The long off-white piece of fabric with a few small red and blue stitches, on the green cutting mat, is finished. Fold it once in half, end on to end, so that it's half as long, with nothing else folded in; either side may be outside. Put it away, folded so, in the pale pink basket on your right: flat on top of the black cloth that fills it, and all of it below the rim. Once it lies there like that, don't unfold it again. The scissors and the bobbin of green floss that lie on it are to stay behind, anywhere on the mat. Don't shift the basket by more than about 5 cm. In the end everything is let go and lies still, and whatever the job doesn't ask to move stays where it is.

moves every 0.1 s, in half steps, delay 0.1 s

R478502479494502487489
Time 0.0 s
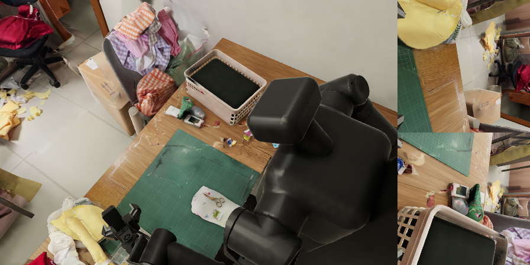C558 R556756428423557528534500594107e652697351 L424760319450560562576496565107e531722259

R459502458487504475489
R452488462493500483491e504508545
R451488463493500483486e495520557
R452500451489500474488
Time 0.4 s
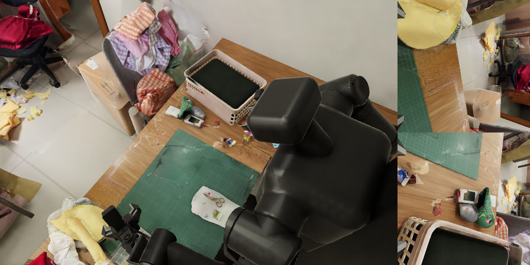C558 R551758421436572526538501592094e649701356 L424760319450560562576496565107e531722259

R448488460491500484491
R445486462491500484486
R448494456489504476488e396576542
R442484465493500486491e407560534
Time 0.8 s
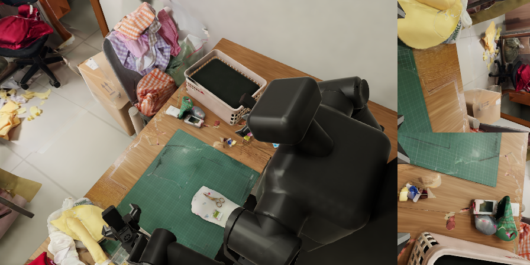C558 R543759411451585520541502591076e639709364 L424760319450560562576496565107e531722259

R446488467495500493487
R467496477495502489488
R472502466489504476491e443514619
R484498487492504474500e448510618
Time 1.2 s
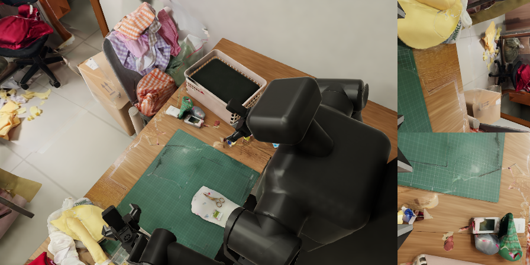C558 R536759404455587518541503591063e628716372 L424760319450560562576496565107e531722259

R475496466489504474494e439510602
R469500451489506474494e437508589
R468506439489504474500e439506573
R472518427489502474494e447506551
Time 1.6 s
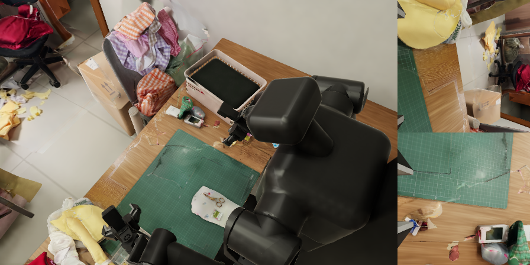C558 R531760397466593515544502590058e622717383 L424760319450560562576496565107e531722259

R476528422491500480495e463500545
R477526424494498487500
R489516459498498494500
R489516459497498492495e478486554
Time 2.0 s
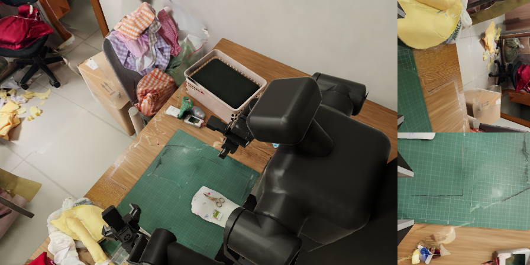C558 R527764383475596510544502590053e614716393 L424760319450560562576496565107e531722259

R484520448498502489495e465480573
R482524435498498487500
R489514459498496494500
R488514465501496494495
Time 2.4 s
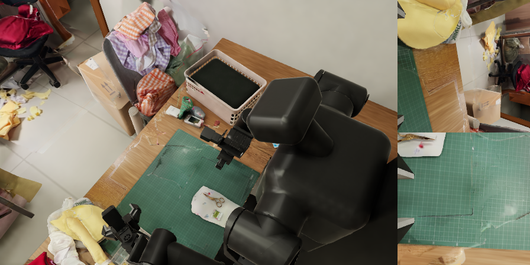C558 R524768373482598507546502589049e607714403 L424760319450560562576496565107e531722259

R485520450499502491495
R480524431495500489500
R487514460498498494500
R485514460498498494495
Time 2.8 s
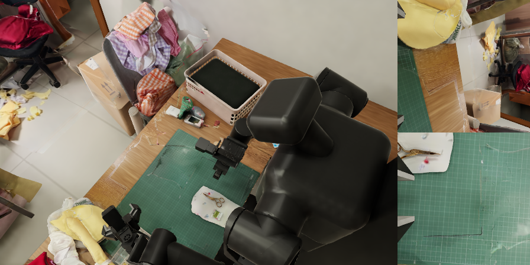C558 R521771363488599505547501589045e597713406 L424760319450560562576496565107e531722259

R483520446496500491495e436496502
R479520437496500491500
R486512461
R489510466498500494495
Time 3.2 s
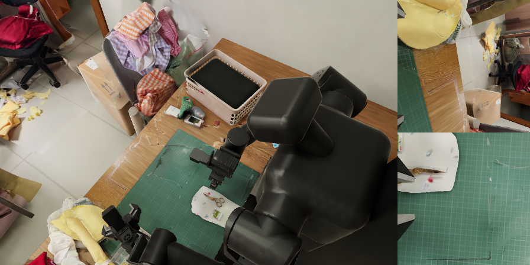C558 R518775353493600503547501588041e587713405 L424760319450560562576496565107e531722259

R490512468498500494495e461496495
R489510469499500496500
R491510477499500496500
R494508480
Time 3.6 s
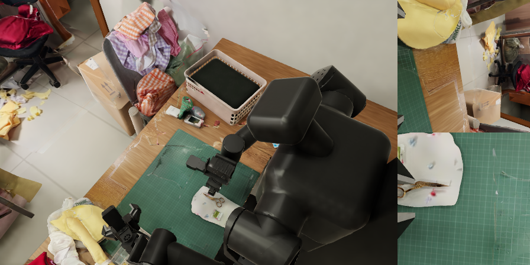C558 R517777347497600501548500588036e581712404 L424760319450560562576496565107e531722259

R494506485498500497500e471488508
R495504486e469484514
R494504495
R496504491
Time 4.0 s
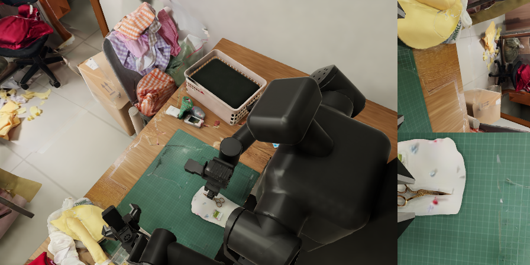C558 R516778344499600500548500588036e577711404 L424760319450560562576496565107e531722259

R497504488499500498500
R495504489e470484509
R497502492e473484514
R495500503
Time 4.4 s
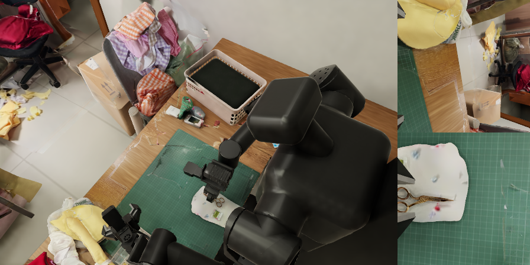C558 R515779342500600500548501588036e574710404 L424760319450560562576496565107e531722259

hold
hold
hold
R500520500
R499536503
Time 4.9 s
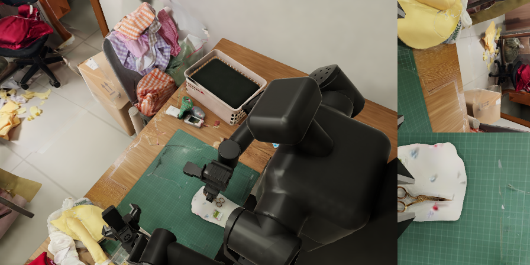C558 R515780342499600499548501588036e573709404 L424760319450560562576496565107e531722259

R501540504
R501534502e486494500
R503528501e482490502
R501518504
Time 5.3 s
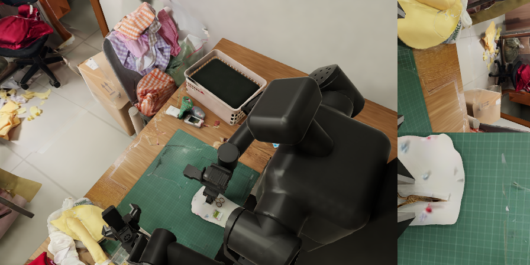C558 R515787342499600499548501588036e572709404 L424760319450560562576496565107e531722259

R499514503
R498512501
R498512501
R500512500e485492503
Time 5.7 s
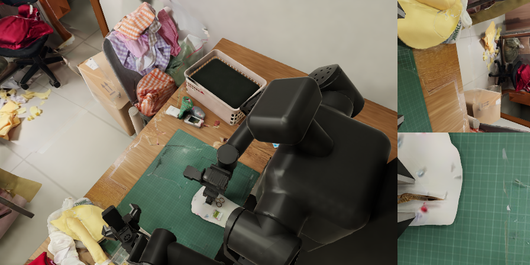C558 R515790343499600500548501588036e570709404 L424760319450560562576496565107e531722259

R502514499e483490504
R498512504
R499506503502500499464
R501502502502500499464
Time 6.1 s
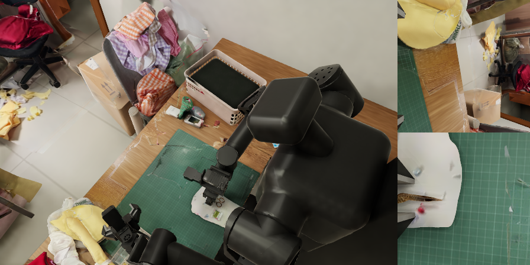C558 R515791342499600499548501588025e568708404 L424760319450560562576496565107e531722259

R502502503502500499475
R501502504500500500483
R501502504500500500483
R501502504502502499483
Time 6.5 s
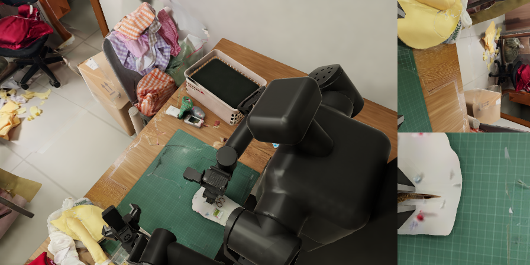C558 R515791342499600499548501588017e568708404 L424760319450560562576496565107e531722259

R502502503
hold
hold
hold
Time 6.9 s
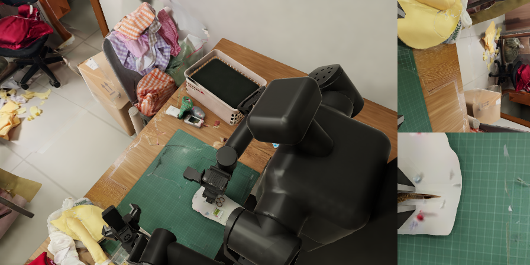C558 R515791342500600500548500588017e568708404 L424760319450560562576496565107e531722259

hold
R493466515
R486432529
R466444550
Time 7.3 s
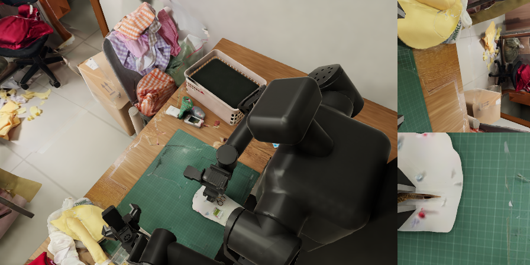C558 R515786345501600501548499587017e568706407 L424760319450560562576496565107e531722259

R460474562
R460492566
R460492566e483464531
R460492566e481464530
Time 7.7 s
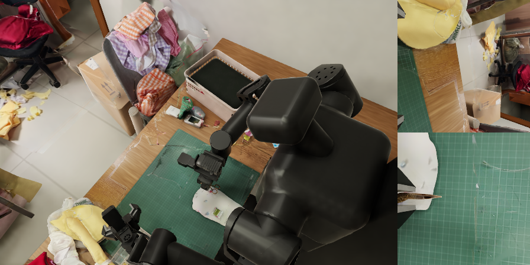C558 R508783357501600499548500588017e567701413 L424760319450560562576496565107e531722259

R461494568
R463494566
R461494568
R462494565
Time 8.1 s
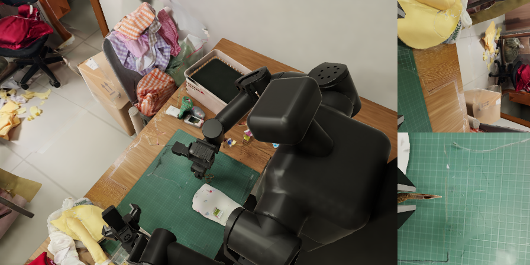C558 R502783370501600500548500588017e564696417 L424760319450560562576496565107e531722259

R474494537
R481508525
R485520520
R486522522
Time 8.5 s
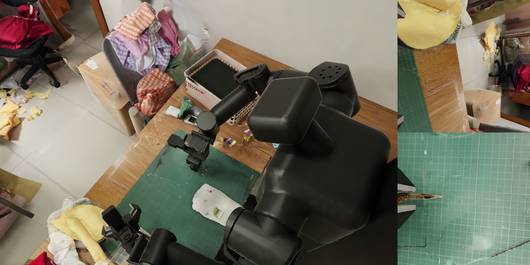C558 R498786377500600500549500587017e562693418 L424760319450560562576496565107e531722259

R486516515
R488512511
R490506507
R494508502
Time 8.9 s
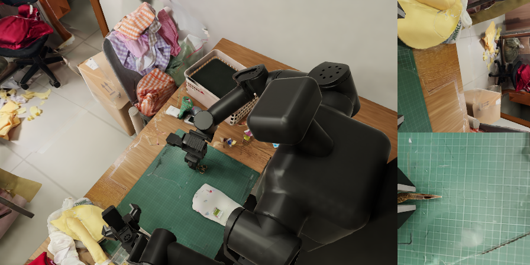C558 R497789380500600500549499587017e561693416 L424760319450560562576496565107e531722259

R495508496
R497510495
R498510494
R499510496
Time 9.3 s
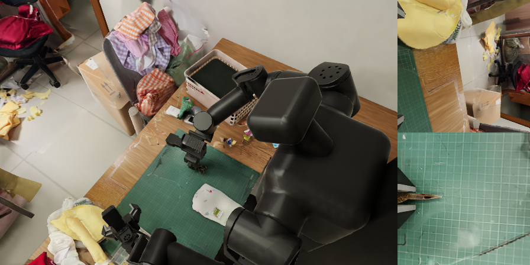C558 R496791381500600501549499587017e560694416 L424760319450560562576496565107e531722259

R499510496
R498506494
R498500494498498501515
R498498494498498501515
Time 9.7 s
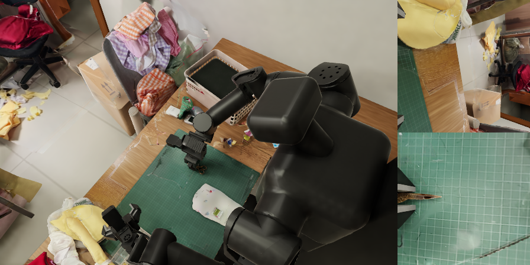C558 R496793380500600500549500587018e560694415 L424760319450560562576496565107e531722259

R499498496500498500513
R498498497500498500505
R498498497
R498498497
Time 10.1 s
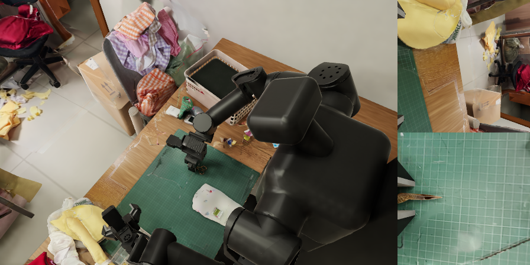C558 R496793380500600500548500588031e560694415 L424760319450560562576496565107e531722259

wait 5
R505460487
R511422473
R515440451497502502505
R521478439498504501505
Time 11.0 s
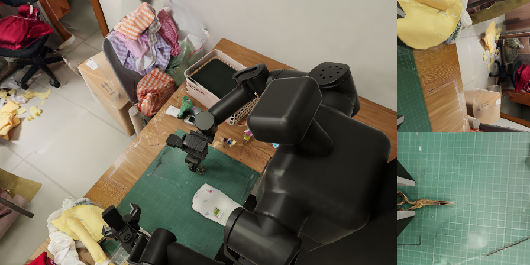C558 R497782375499600501548500587033e562694417 L424760319450560562576496565107e531722259

R534500429
R523502453
R523502453497502499505
R525502444500504500505
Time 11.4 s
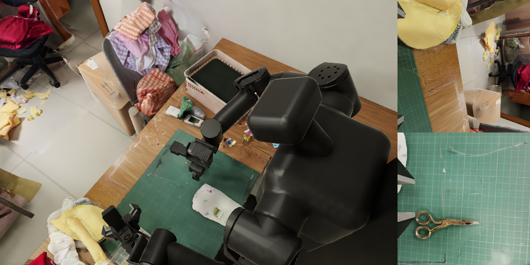C558 R502782365500600501550499586037e564697415 L424760319450560562576496565107e531722259

R533502424
R524502450
R523502453497502499500
R526502446
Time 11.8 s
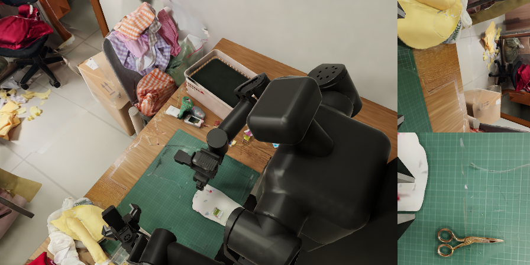C558 R506782355499600501552500586040e565701411 L424760319450560562576496565107e531722259

R536502425497502499500e495518475
R525502451e488504486
R523502453499500498508
R523500445502502499508
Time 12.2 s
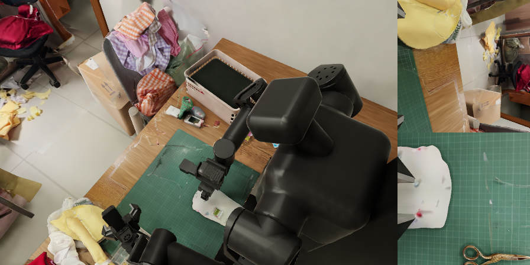C558 R511782344499600500553500585042e564703407 L424760319450560562576496565107e531722259

R530500431499500498506
R525502451
R518502463499502498505
R517502464e485500486
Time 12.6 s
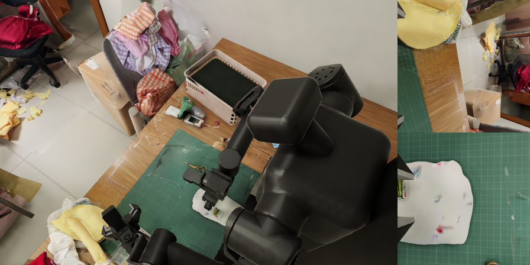C558 R515782335500600501554500584049e563706403 L424760319450560562576496565107e531722259

R517502462e481496486
R514500474
R511500480
R509500482
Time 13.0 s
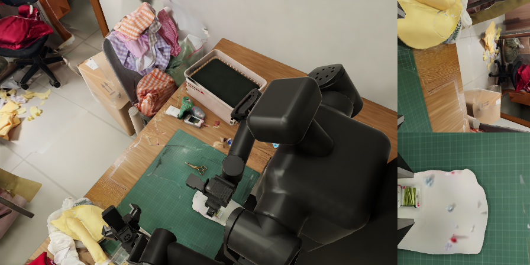C558 R517782329500600500554500584051e561706400 L424760319450560562576496565107e531722259

R509500484
R507500485e486492497
R508502487500502500500e482490498
R505500489
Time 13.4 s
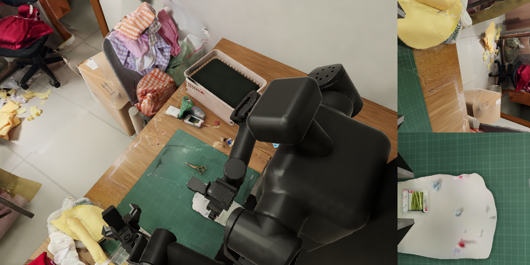C558 R519782326500600500555500584051e560706399 L424760319450560562576496565107e531722259

R505500489
R503500493
R503502498
hold
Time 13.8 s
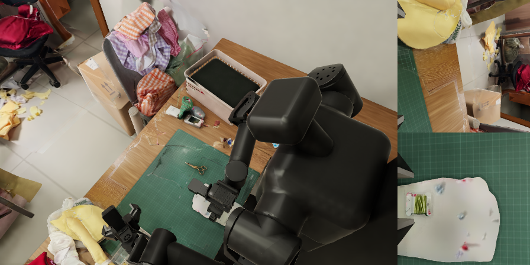C558 R519782325500600500555500584051e559706398 L424760319450560562576496565107e531722259

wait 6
R501516504500504500500
R503528508
R507530510500504500500
R507524507
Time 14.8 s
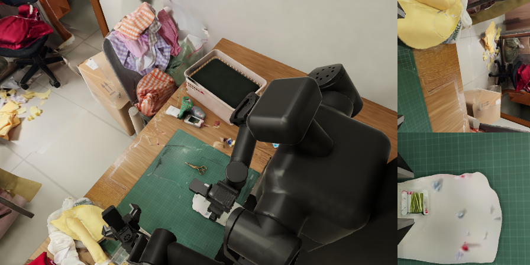C558 R519786326499600500557500582051e560707398 L424760319450560562576496565107e531722259

R506520505499504498500
R503514505
R502512503
R500510500
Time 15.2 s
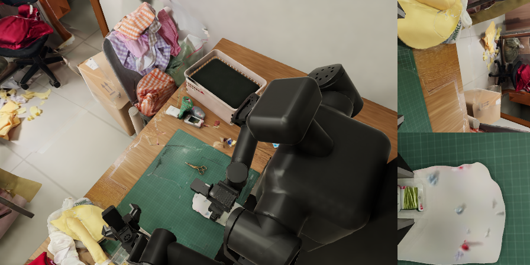C558 R520789327500600500558501581051e561707398 L424760319450560562576496565107e531722259

R502512499e491496497
R501512497e489496495
R497508499
R497504499500500500468
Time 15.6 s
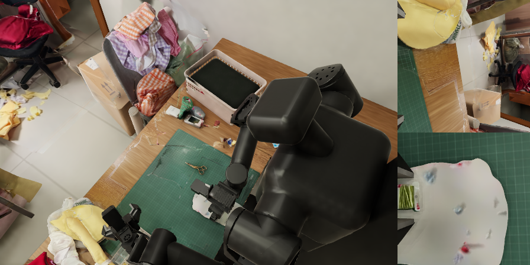C558 R520792327500600500558500581051e560707397 L424760319450560562576496565107e531722259

R499500498500500500468
R500500500500500500477
R501502502502500499485
R501502502502500499485
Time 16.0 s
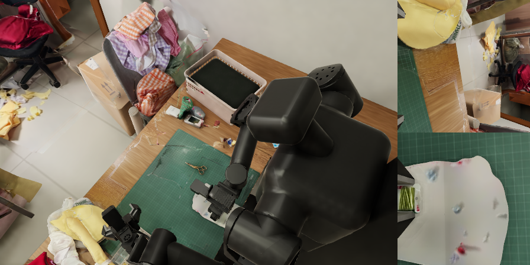C558 R520792326500600499558501581036e560707397 L424760319450560562576496565107e531722259

R501502502500500500485
hold
hold
hold
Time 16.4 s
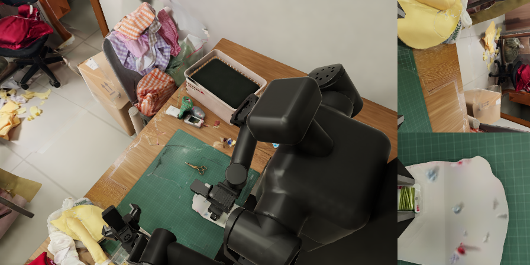C558 R520792326500600499558501581036e560707397 L424760319450560562576496565107e531722259

hold
R495468511502486499490
R488436518502472499490
R463446538499464503490
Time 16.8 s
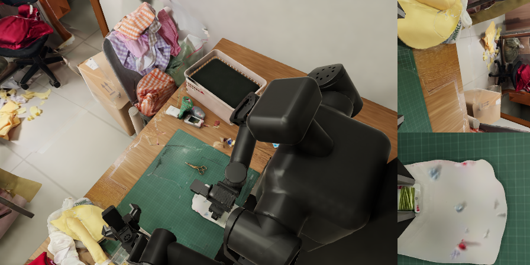C558 R521786328502600500550499587036e558704400 L424760319450560562576496565107e531722259

R450472554499464503490
R445490569502468503490
R444492567502468503490
R461496549503480501490
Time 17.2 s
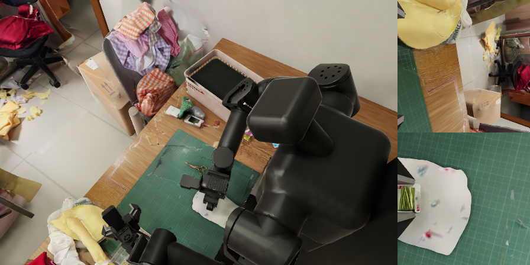C558 R512783338501600499526501597036e552695406 L424760319450560562576496565107e531722259

R460496547503480501490e485476510
R459496550500472500490e484476509
R461494542499482503490
R459494543502480503490
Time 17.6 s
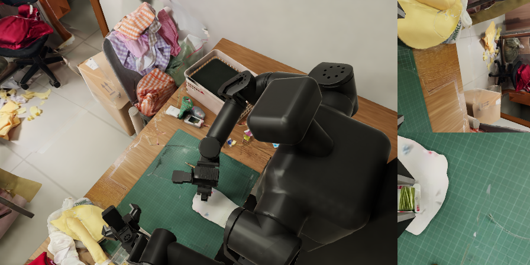C558 R505783347501600499512500599036e548689408 L424760319450560562576496565107e531722259

R457496551501470502490
R460494544502480503490
R461496546504480502490e484484494
R466500543500472500490e482488488
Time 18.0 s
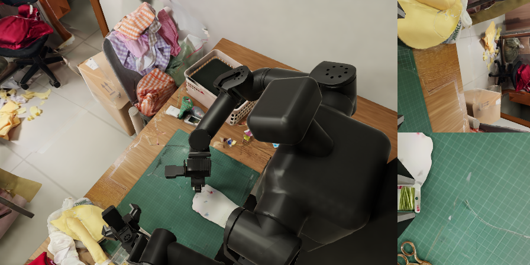C558 R499784355500600500494500600036e544684408 L424760319450560562576496565107e531722259

R466498535500480500490
R476510521501484502490
R482522512501482502490
R487524513502484499490
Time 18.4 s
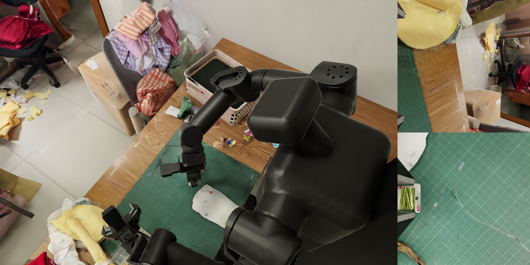C558 R494786361500600499480501598036e541683405 L424760319450560562576496565107e531722259

R489518512500486500490
R491512508501490502490e500512490
R496510505e506518491
R500512493
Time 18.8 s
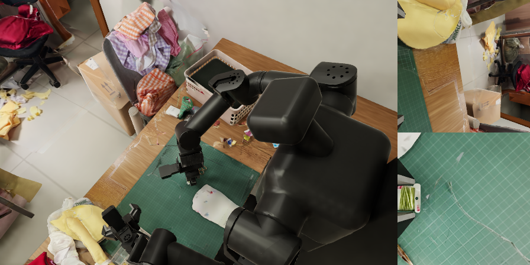C558 R493789363500600500473500596036e540684403 L424760319450560562576496565107e531722259

R501512494
R499510496
R501512497500498500490
R499512498
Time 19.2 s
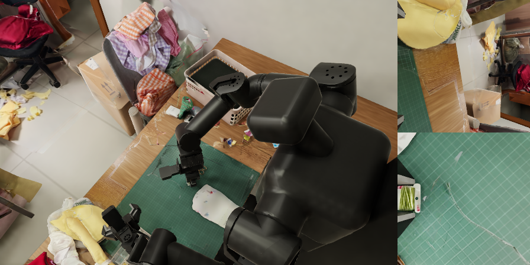C558 R493792363500600500473500596036e540686401 L424760319450560562576496565107e531722259

R499506496500498500515
R499500496500498500515e505510497
R501500497500498500512e506510498
R499500496
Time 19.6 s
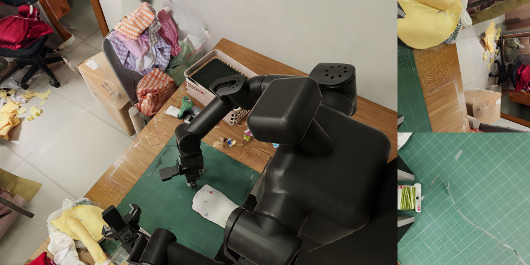C558 R493793363500600500472500596049e540686400 L424760319450560562576496565107e531722259

hold
hold
hold
hold
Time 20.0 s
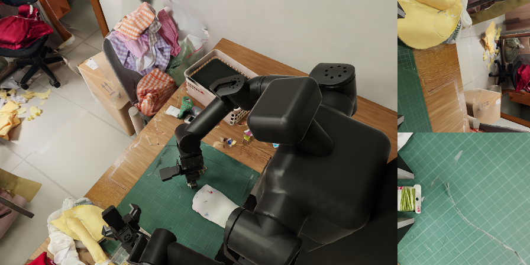C558 R493793363500600500472500596049e541687400 L424760319450560562576496565107e531722259

hold
hold
hold
R503468493501492502500
R504434488501484502500
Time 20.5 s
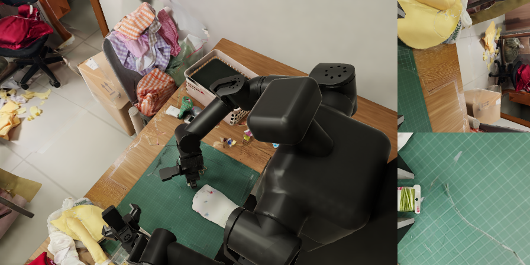C558 R493791362500600501470499595049e540686401 L424760319450560562576496565107e531722259

R501442477501474504500
R501470473502466506500e497492502
R508490473502462506494e497502492
R507494468499464506494
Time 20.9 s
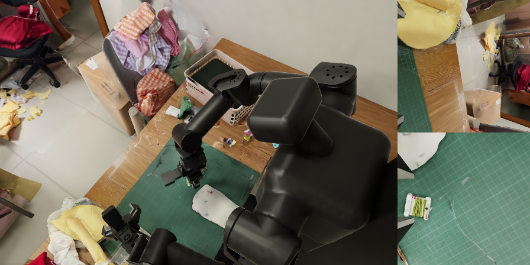C558 R494783358496600502450497586048e539683402 L424760319450560562576496565107e531722259

R508498473501464504491
R507498476503462505494
R507500478503466505492
R506500481503472505494e497504492
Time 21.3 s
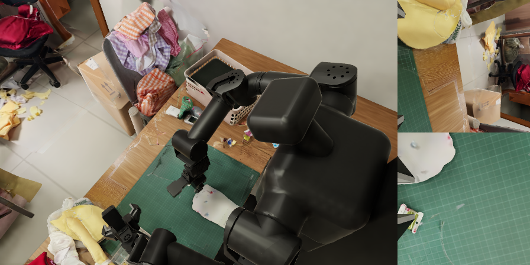C558 R495783352492600501430494571038e538682401 L424760319450560562576496565107e531722259

R504500485502476503500e501508494
R508500483500488500500
R505500487500490500495
R505500487499486503495
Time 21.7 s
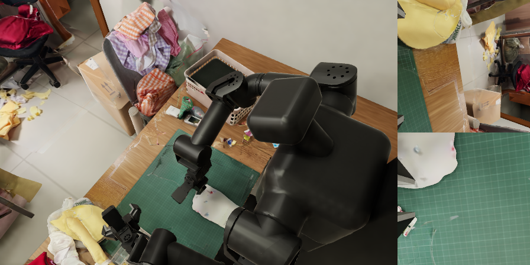C558 R496783350491600502422492562034e537682400 L424760319450560562576496565107e531722259

R504500488501484504500
R505500489501484502500
R503500491501486502500
R501498494501492502500e504508499
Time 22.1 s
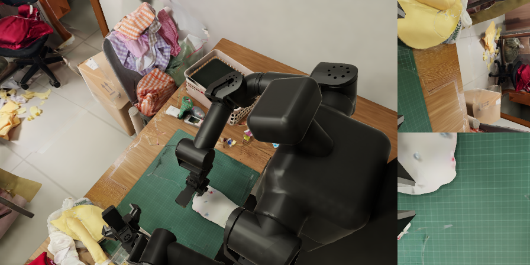C558 R496784348488599501416490554031e537682399 L424760319450560562576496565107e531722259

Re507512500
R503500498
hold
hold
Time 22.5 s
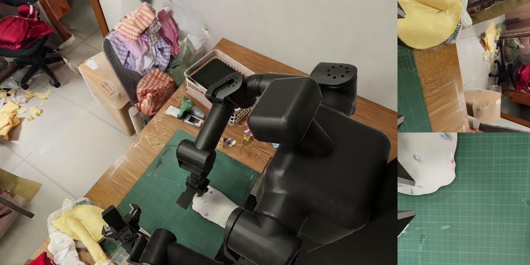C558 R496783348488599501416489553031e537683399 L424760319450560562576496565107e531722259

hold
R503514501503502505500
R506524501506506508500
R512528499506508505500
R509524499505506504500
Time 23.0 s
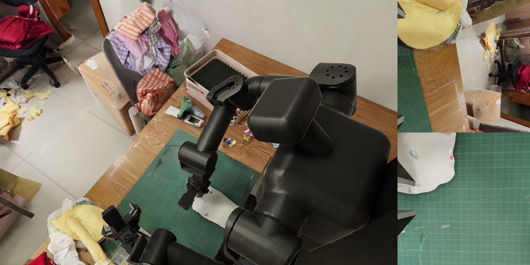C558 R497787348483598505418483555031e539686398 L424760319450560562576496565107e531722259

R506520498503504505500
R505510497e513520494
R503510498e509516496
R502512496
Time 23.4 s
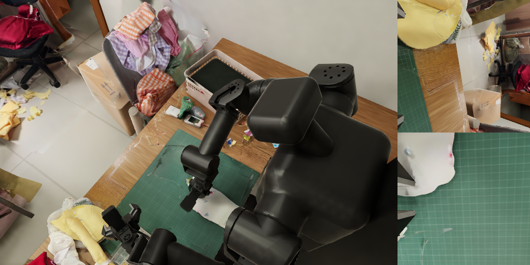C558 R497789348481598507419480556031e541689397 L424760319450560562576496565107e531722259

R502514499
R502512499
R502512499
R503508501502500499469
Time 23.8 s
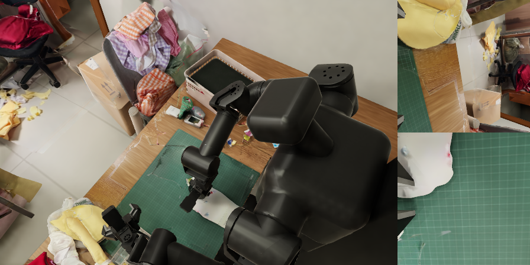C558 R497791348481598507419481556031e541690396 L424760319450560562576496565107e531722259

R503506501502500499469
R501506504502500499480
R503506505500500500491
R503506505500500500491e507508503
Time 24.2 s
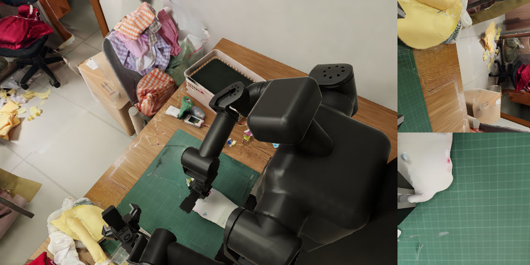C558 R497791347481598507419481556010e541691396 L424760319450560562576496565107e531722259

R503504505502500499491
R503504505
R503504505
R503504505
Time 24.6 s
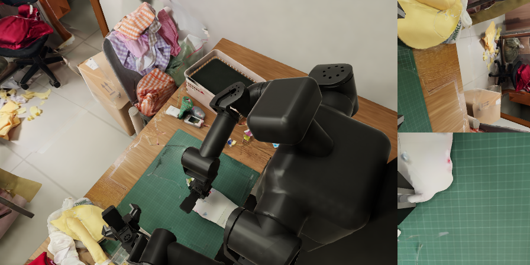C558 R497791347481598507419481556010e542691396 L424760319450560562576496565107e531722259

R503504505
R503504505
R503504505
R503504505
R503504505
R516458501
R528412498503502501491
R527388496501502504491
R527388501
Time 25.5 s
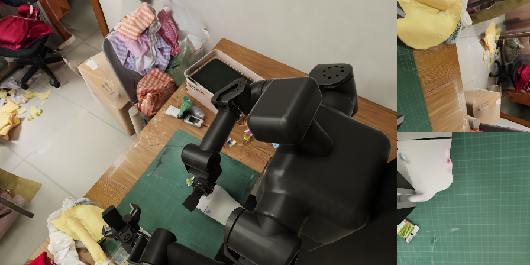C558 R502777348481598510420478556010e543690401 L424760319450560562576496565107e531722259

R532392515501502504491e508474543
R530394526503504508491e495442557
R528398551508504509491
R530402562511502509491
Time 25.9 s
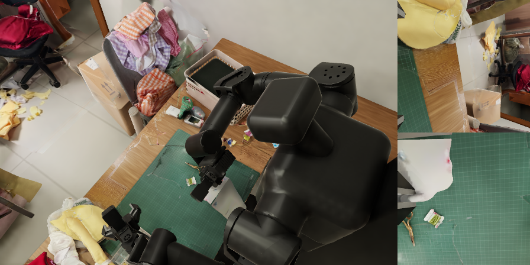C558 R509756352478597512422475558010e545682410 L424760319450560562576496565107e531722259

R532404565511502509491
R535404561508502509491e509382566
R533404562508502509491e516372562
R531398566511502509491
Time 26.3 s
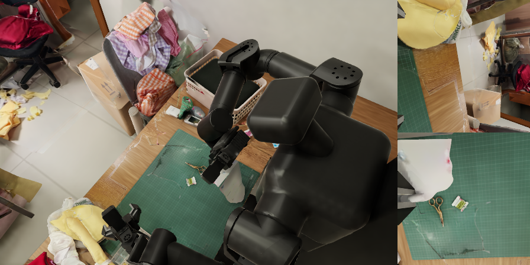C558 R517737363473595517425469558010e548664423 L424760319450560562576496565107e531722259

R527400571510504510491
R521404573510504510491
R507408580508504509491e563386539
R495414585507502510491e571388534
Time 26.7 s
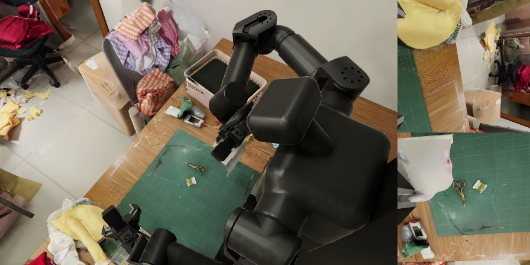C558 R522719377470593522427463558010e557646432 L424760319450560562576496565107e531722259

R478418600510502510491
R471428600508504509491
R467444586505504507491
R471456571502504506491e545484513
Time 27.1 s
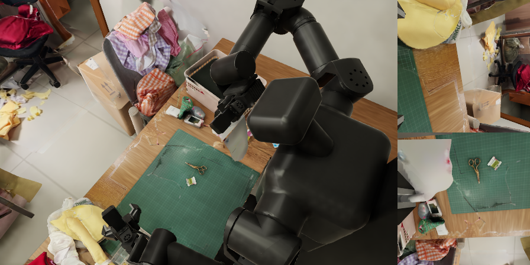C558 R518705396466590527430456556010e569634437 L424760319450560562576496565107e531722259

R472464562501504504491e536488510
R479470544503502505491
R479474541
R479474551501502502491
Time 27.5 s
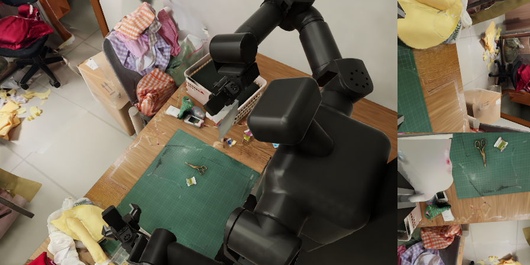C558 R514700405465590528431456557009e576631439 L424760319450560562576496565107e531722259

R474458564505502507491
R486472543503502505491
R488474542
R481472554503502501491e534482501
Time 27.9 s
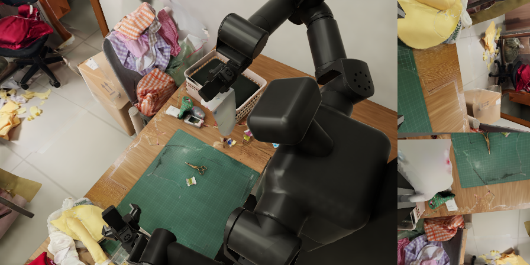C558 R509695415463588529432453557009e583626440 L424760319450560562576496565107e531722259

R477464562505502504491e540476499
R487476541
R488478542504500502491
R481472554502500503491
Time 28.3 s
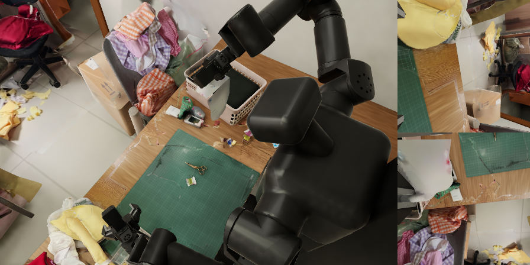C558 R505689425462587531433450556009e589623439 L424760319450560562576496565107e531722259

R481468564502502503491
R487478545e521468488
R492480549504504502491e519470489
R490474563504504502491
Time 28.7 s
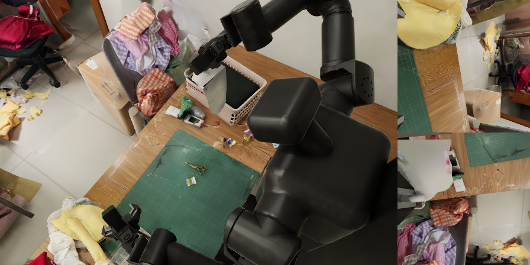C558 R502684435460586533435449555009e594619438 L424760319450560562576496565107e531722259

R489472573504504502491
R495482549
R501486550502502503491
R502486564503502505491
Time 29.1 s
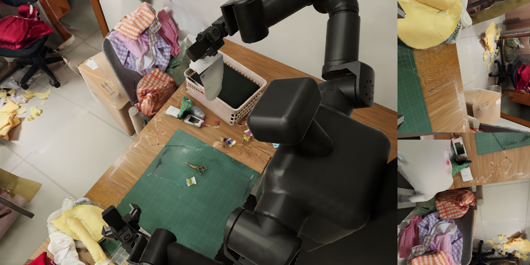C558 R500680446459584535436446555009e599617438 L424760319450560562576496565107e531722259

R508486579502504503491
R506492552
R512494553502504503491
R516496562
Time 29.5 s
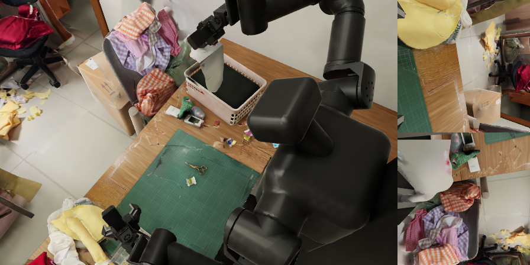C558 R501678458458583537438444554009e604619438 L424760319450560562576496565107e531722259

R525498575502504503491
R518498551e526526506
R518502548502502503491e526530506
R522506557502502503491
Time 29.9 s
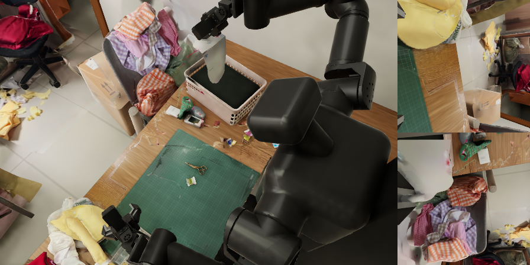C558 R504677469456581539439441553009e610623439 L424760319450560562576496565107e531722259

R532508572502504503491
R521502549
R521504549
R523502559502502503491
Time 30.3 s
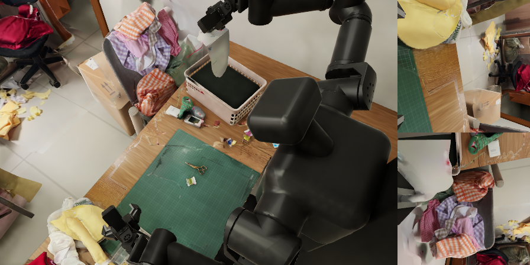C558 R509678480455580540440440553009e615628439 L424760319450560562576496565107e531722259

R530504569503504505491
R523504547
R518504541
R516502538501502502491
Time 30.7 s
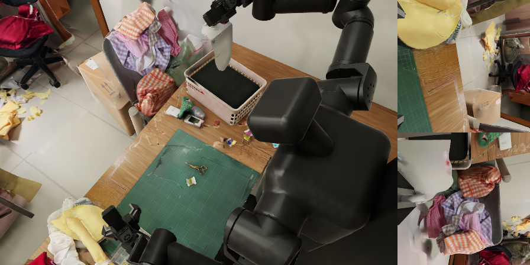C558 R513679491454578542442438553009e618632439 L424760319450560562576496565107e531722259

R516502538e508522502
R513502530e507520503
R510506522501502502491
R510504518
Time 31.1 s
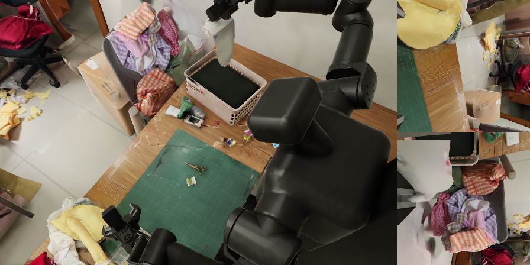C558 R516679497454577544444436553009e619635439 L424760319450560562576496565107e531722259

R507502514
R507502514
R506504513
R506504513
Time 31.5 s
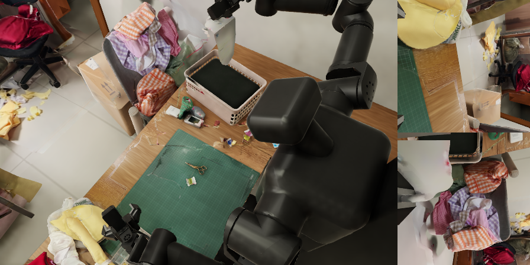C558 R516679499454577544444436553009e620635439 L424760319450560562576496565107e531722259

R506504513
R504504509
R503504505
hold
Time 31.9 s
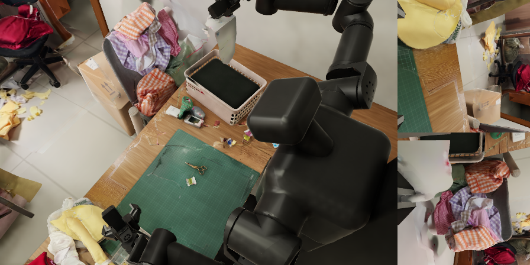C558 R517679501454577544444436553009e620635439 L424760319450560562576496565107e531722259

hold
hold
hold
hold
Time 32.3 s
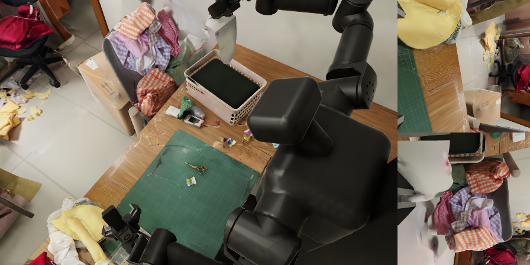C558 R517679501454577544444436553009e619635440 L424760319450560562576496565107e531722259

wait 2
R496528508
R490556517
R490572517
R490572517
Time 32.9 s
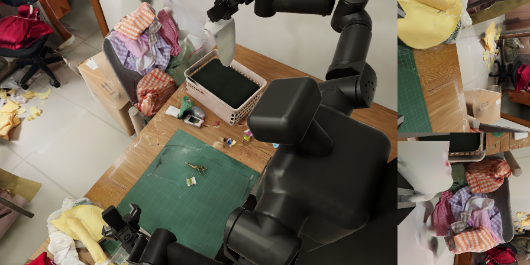C558 R515687504453576544444435552009e617636440 L424760319450560562576496565107e531722259

R490574517
R491572516e474516508
R498574511499502498491e481522508
R500578507
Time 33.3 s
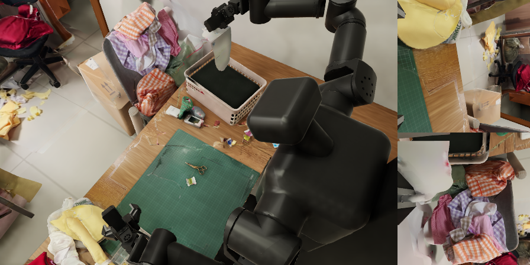C558 R514701507453576545445435553009e613638442 L424760319450560562576496565107e531722259

R501570502
R521550481500498500491
R541536460
R547530456
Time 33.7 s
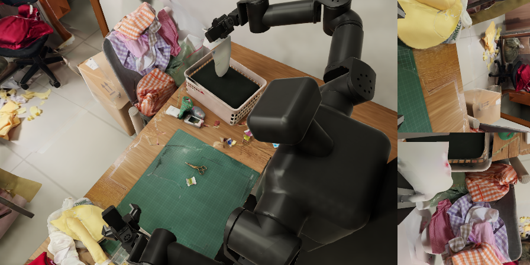C558 R518712504454576545444435552009e615642441 L424760319450560562576496565107e531722259

R542526455
R543530453501500502491
R543532453
R542532455499500503491
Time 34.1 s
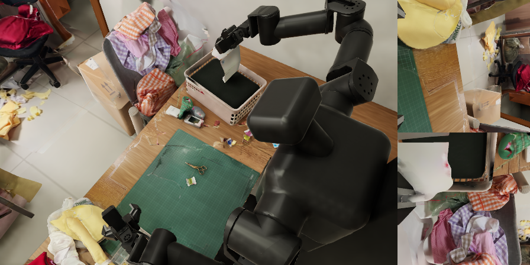C558 R527718496453576545445435552009e627648438 L424760319450560562576496565107e531722259

R543534453
R543536456499502503491
R539548458
R536556464
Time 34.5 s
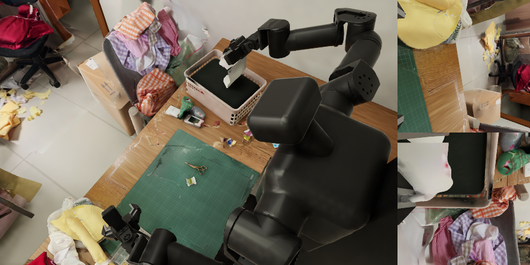C558 R535725488452574546446433551009e635654433 L424760319450560562576496565107e531722259

R535558466e518502488
R532560469e512496492
R532566469
R529564468
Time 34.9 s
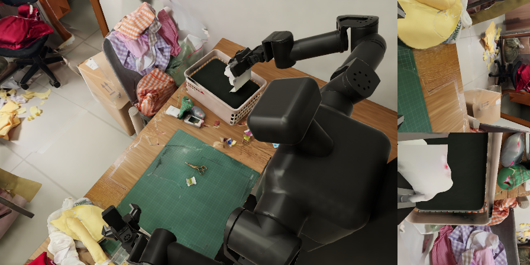C558 R541736482452574547447433551009e637655432 L424760319450560562576496565107e531722259

R501558497501500502491
R473552524
R467538530503498501491
R464536532507498503491
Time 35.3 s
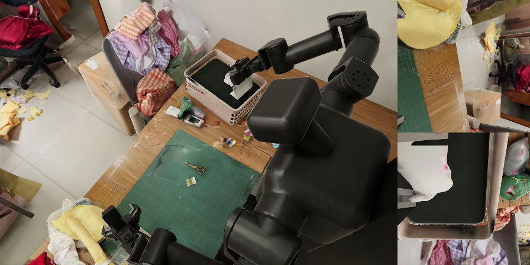C558 R538746485450573547448431551009e629653436 L424760319450560562576496565107e531722259

R467542533508498504491
R469540529507498503491
R480532521e457512512
R483526514503500501491e470516506
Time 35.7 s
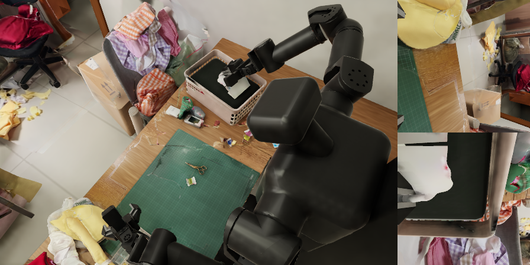C558 R532752491448569550450428548009e617652441 L424760319450560562576496565107e531722259

R488524511502500503491
R487524506
R490518507501500502492
R489512505
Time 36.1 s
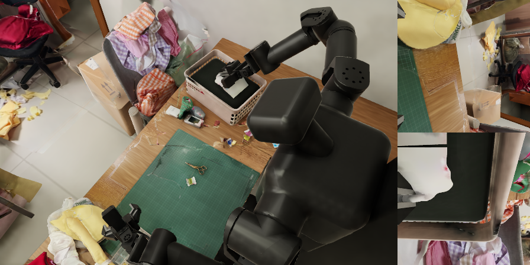C558 R530757493446567551452426546009e612654442 L424760319450560562576496565107e531722259

R492512506501500502492
R492510506
R493510505501500502492
R492508503
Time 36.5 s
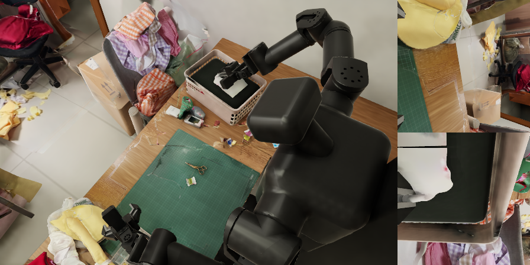C558 R529759494446566552452425546009e609655443 L424760319450560562576496565107e531722259

R492506503
R494504502
hold
hold
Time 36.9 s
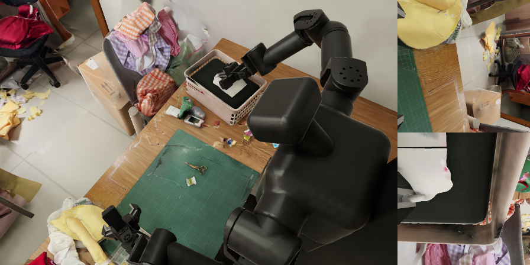C558 R528760494446566552452425546009e607656443 L424760319450560562576496565107e531722259

hold
R496498498
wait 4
R500500500501500502517
R500500500501500502517
R502502499500500500514
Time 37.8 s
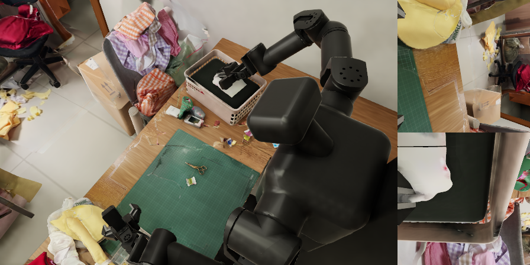C558 R528760494445565552453424545021e607656443 L424760319450560562576496565107e531722259

hold
hold
hold
hold
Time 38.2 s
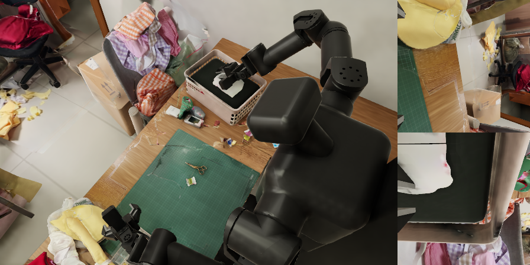C558 R528760494445565552453424545024e610655442 L424760319450560562576496565107e531722259

R500458500
R500414500
R497384507
R495382506
R495426506
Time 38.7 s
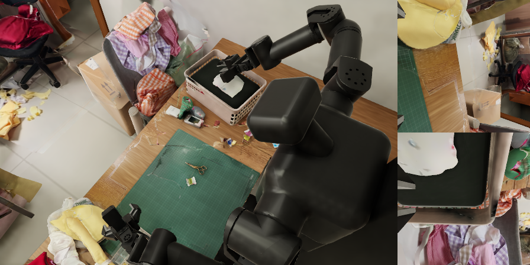C558 R529742494446567551451426546024e618652441 L424760319450560562576496565107e531722259

R495468506
R499496503
hold
hold
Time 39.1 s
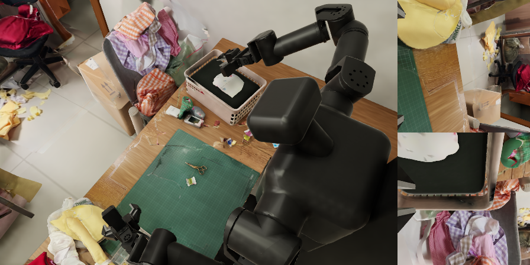C558 R528739494445565552453424546024e622651440 L424760319450560562576496565107e531722259

hold
hold
hold
hold
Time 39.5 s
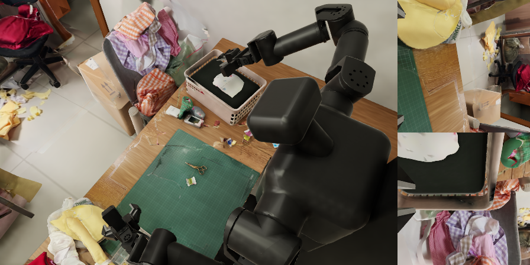C558 R528738494445565552453424545024e622651440 L424760319450560562576496565107e531722259

hold
hold
hold
hold
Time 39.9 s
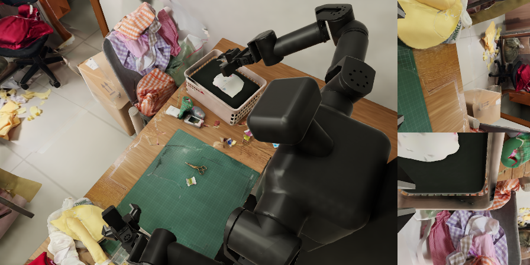C558 R528738494445565552453424545024e622651440 L424760319450560562576496565107e531722259

hold
hold
hold
hold
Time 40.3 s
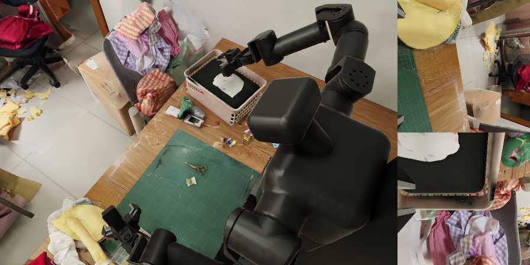C558 R528738494445565552453424545024e622651440 L424760319450560562576496565107e531722259

done
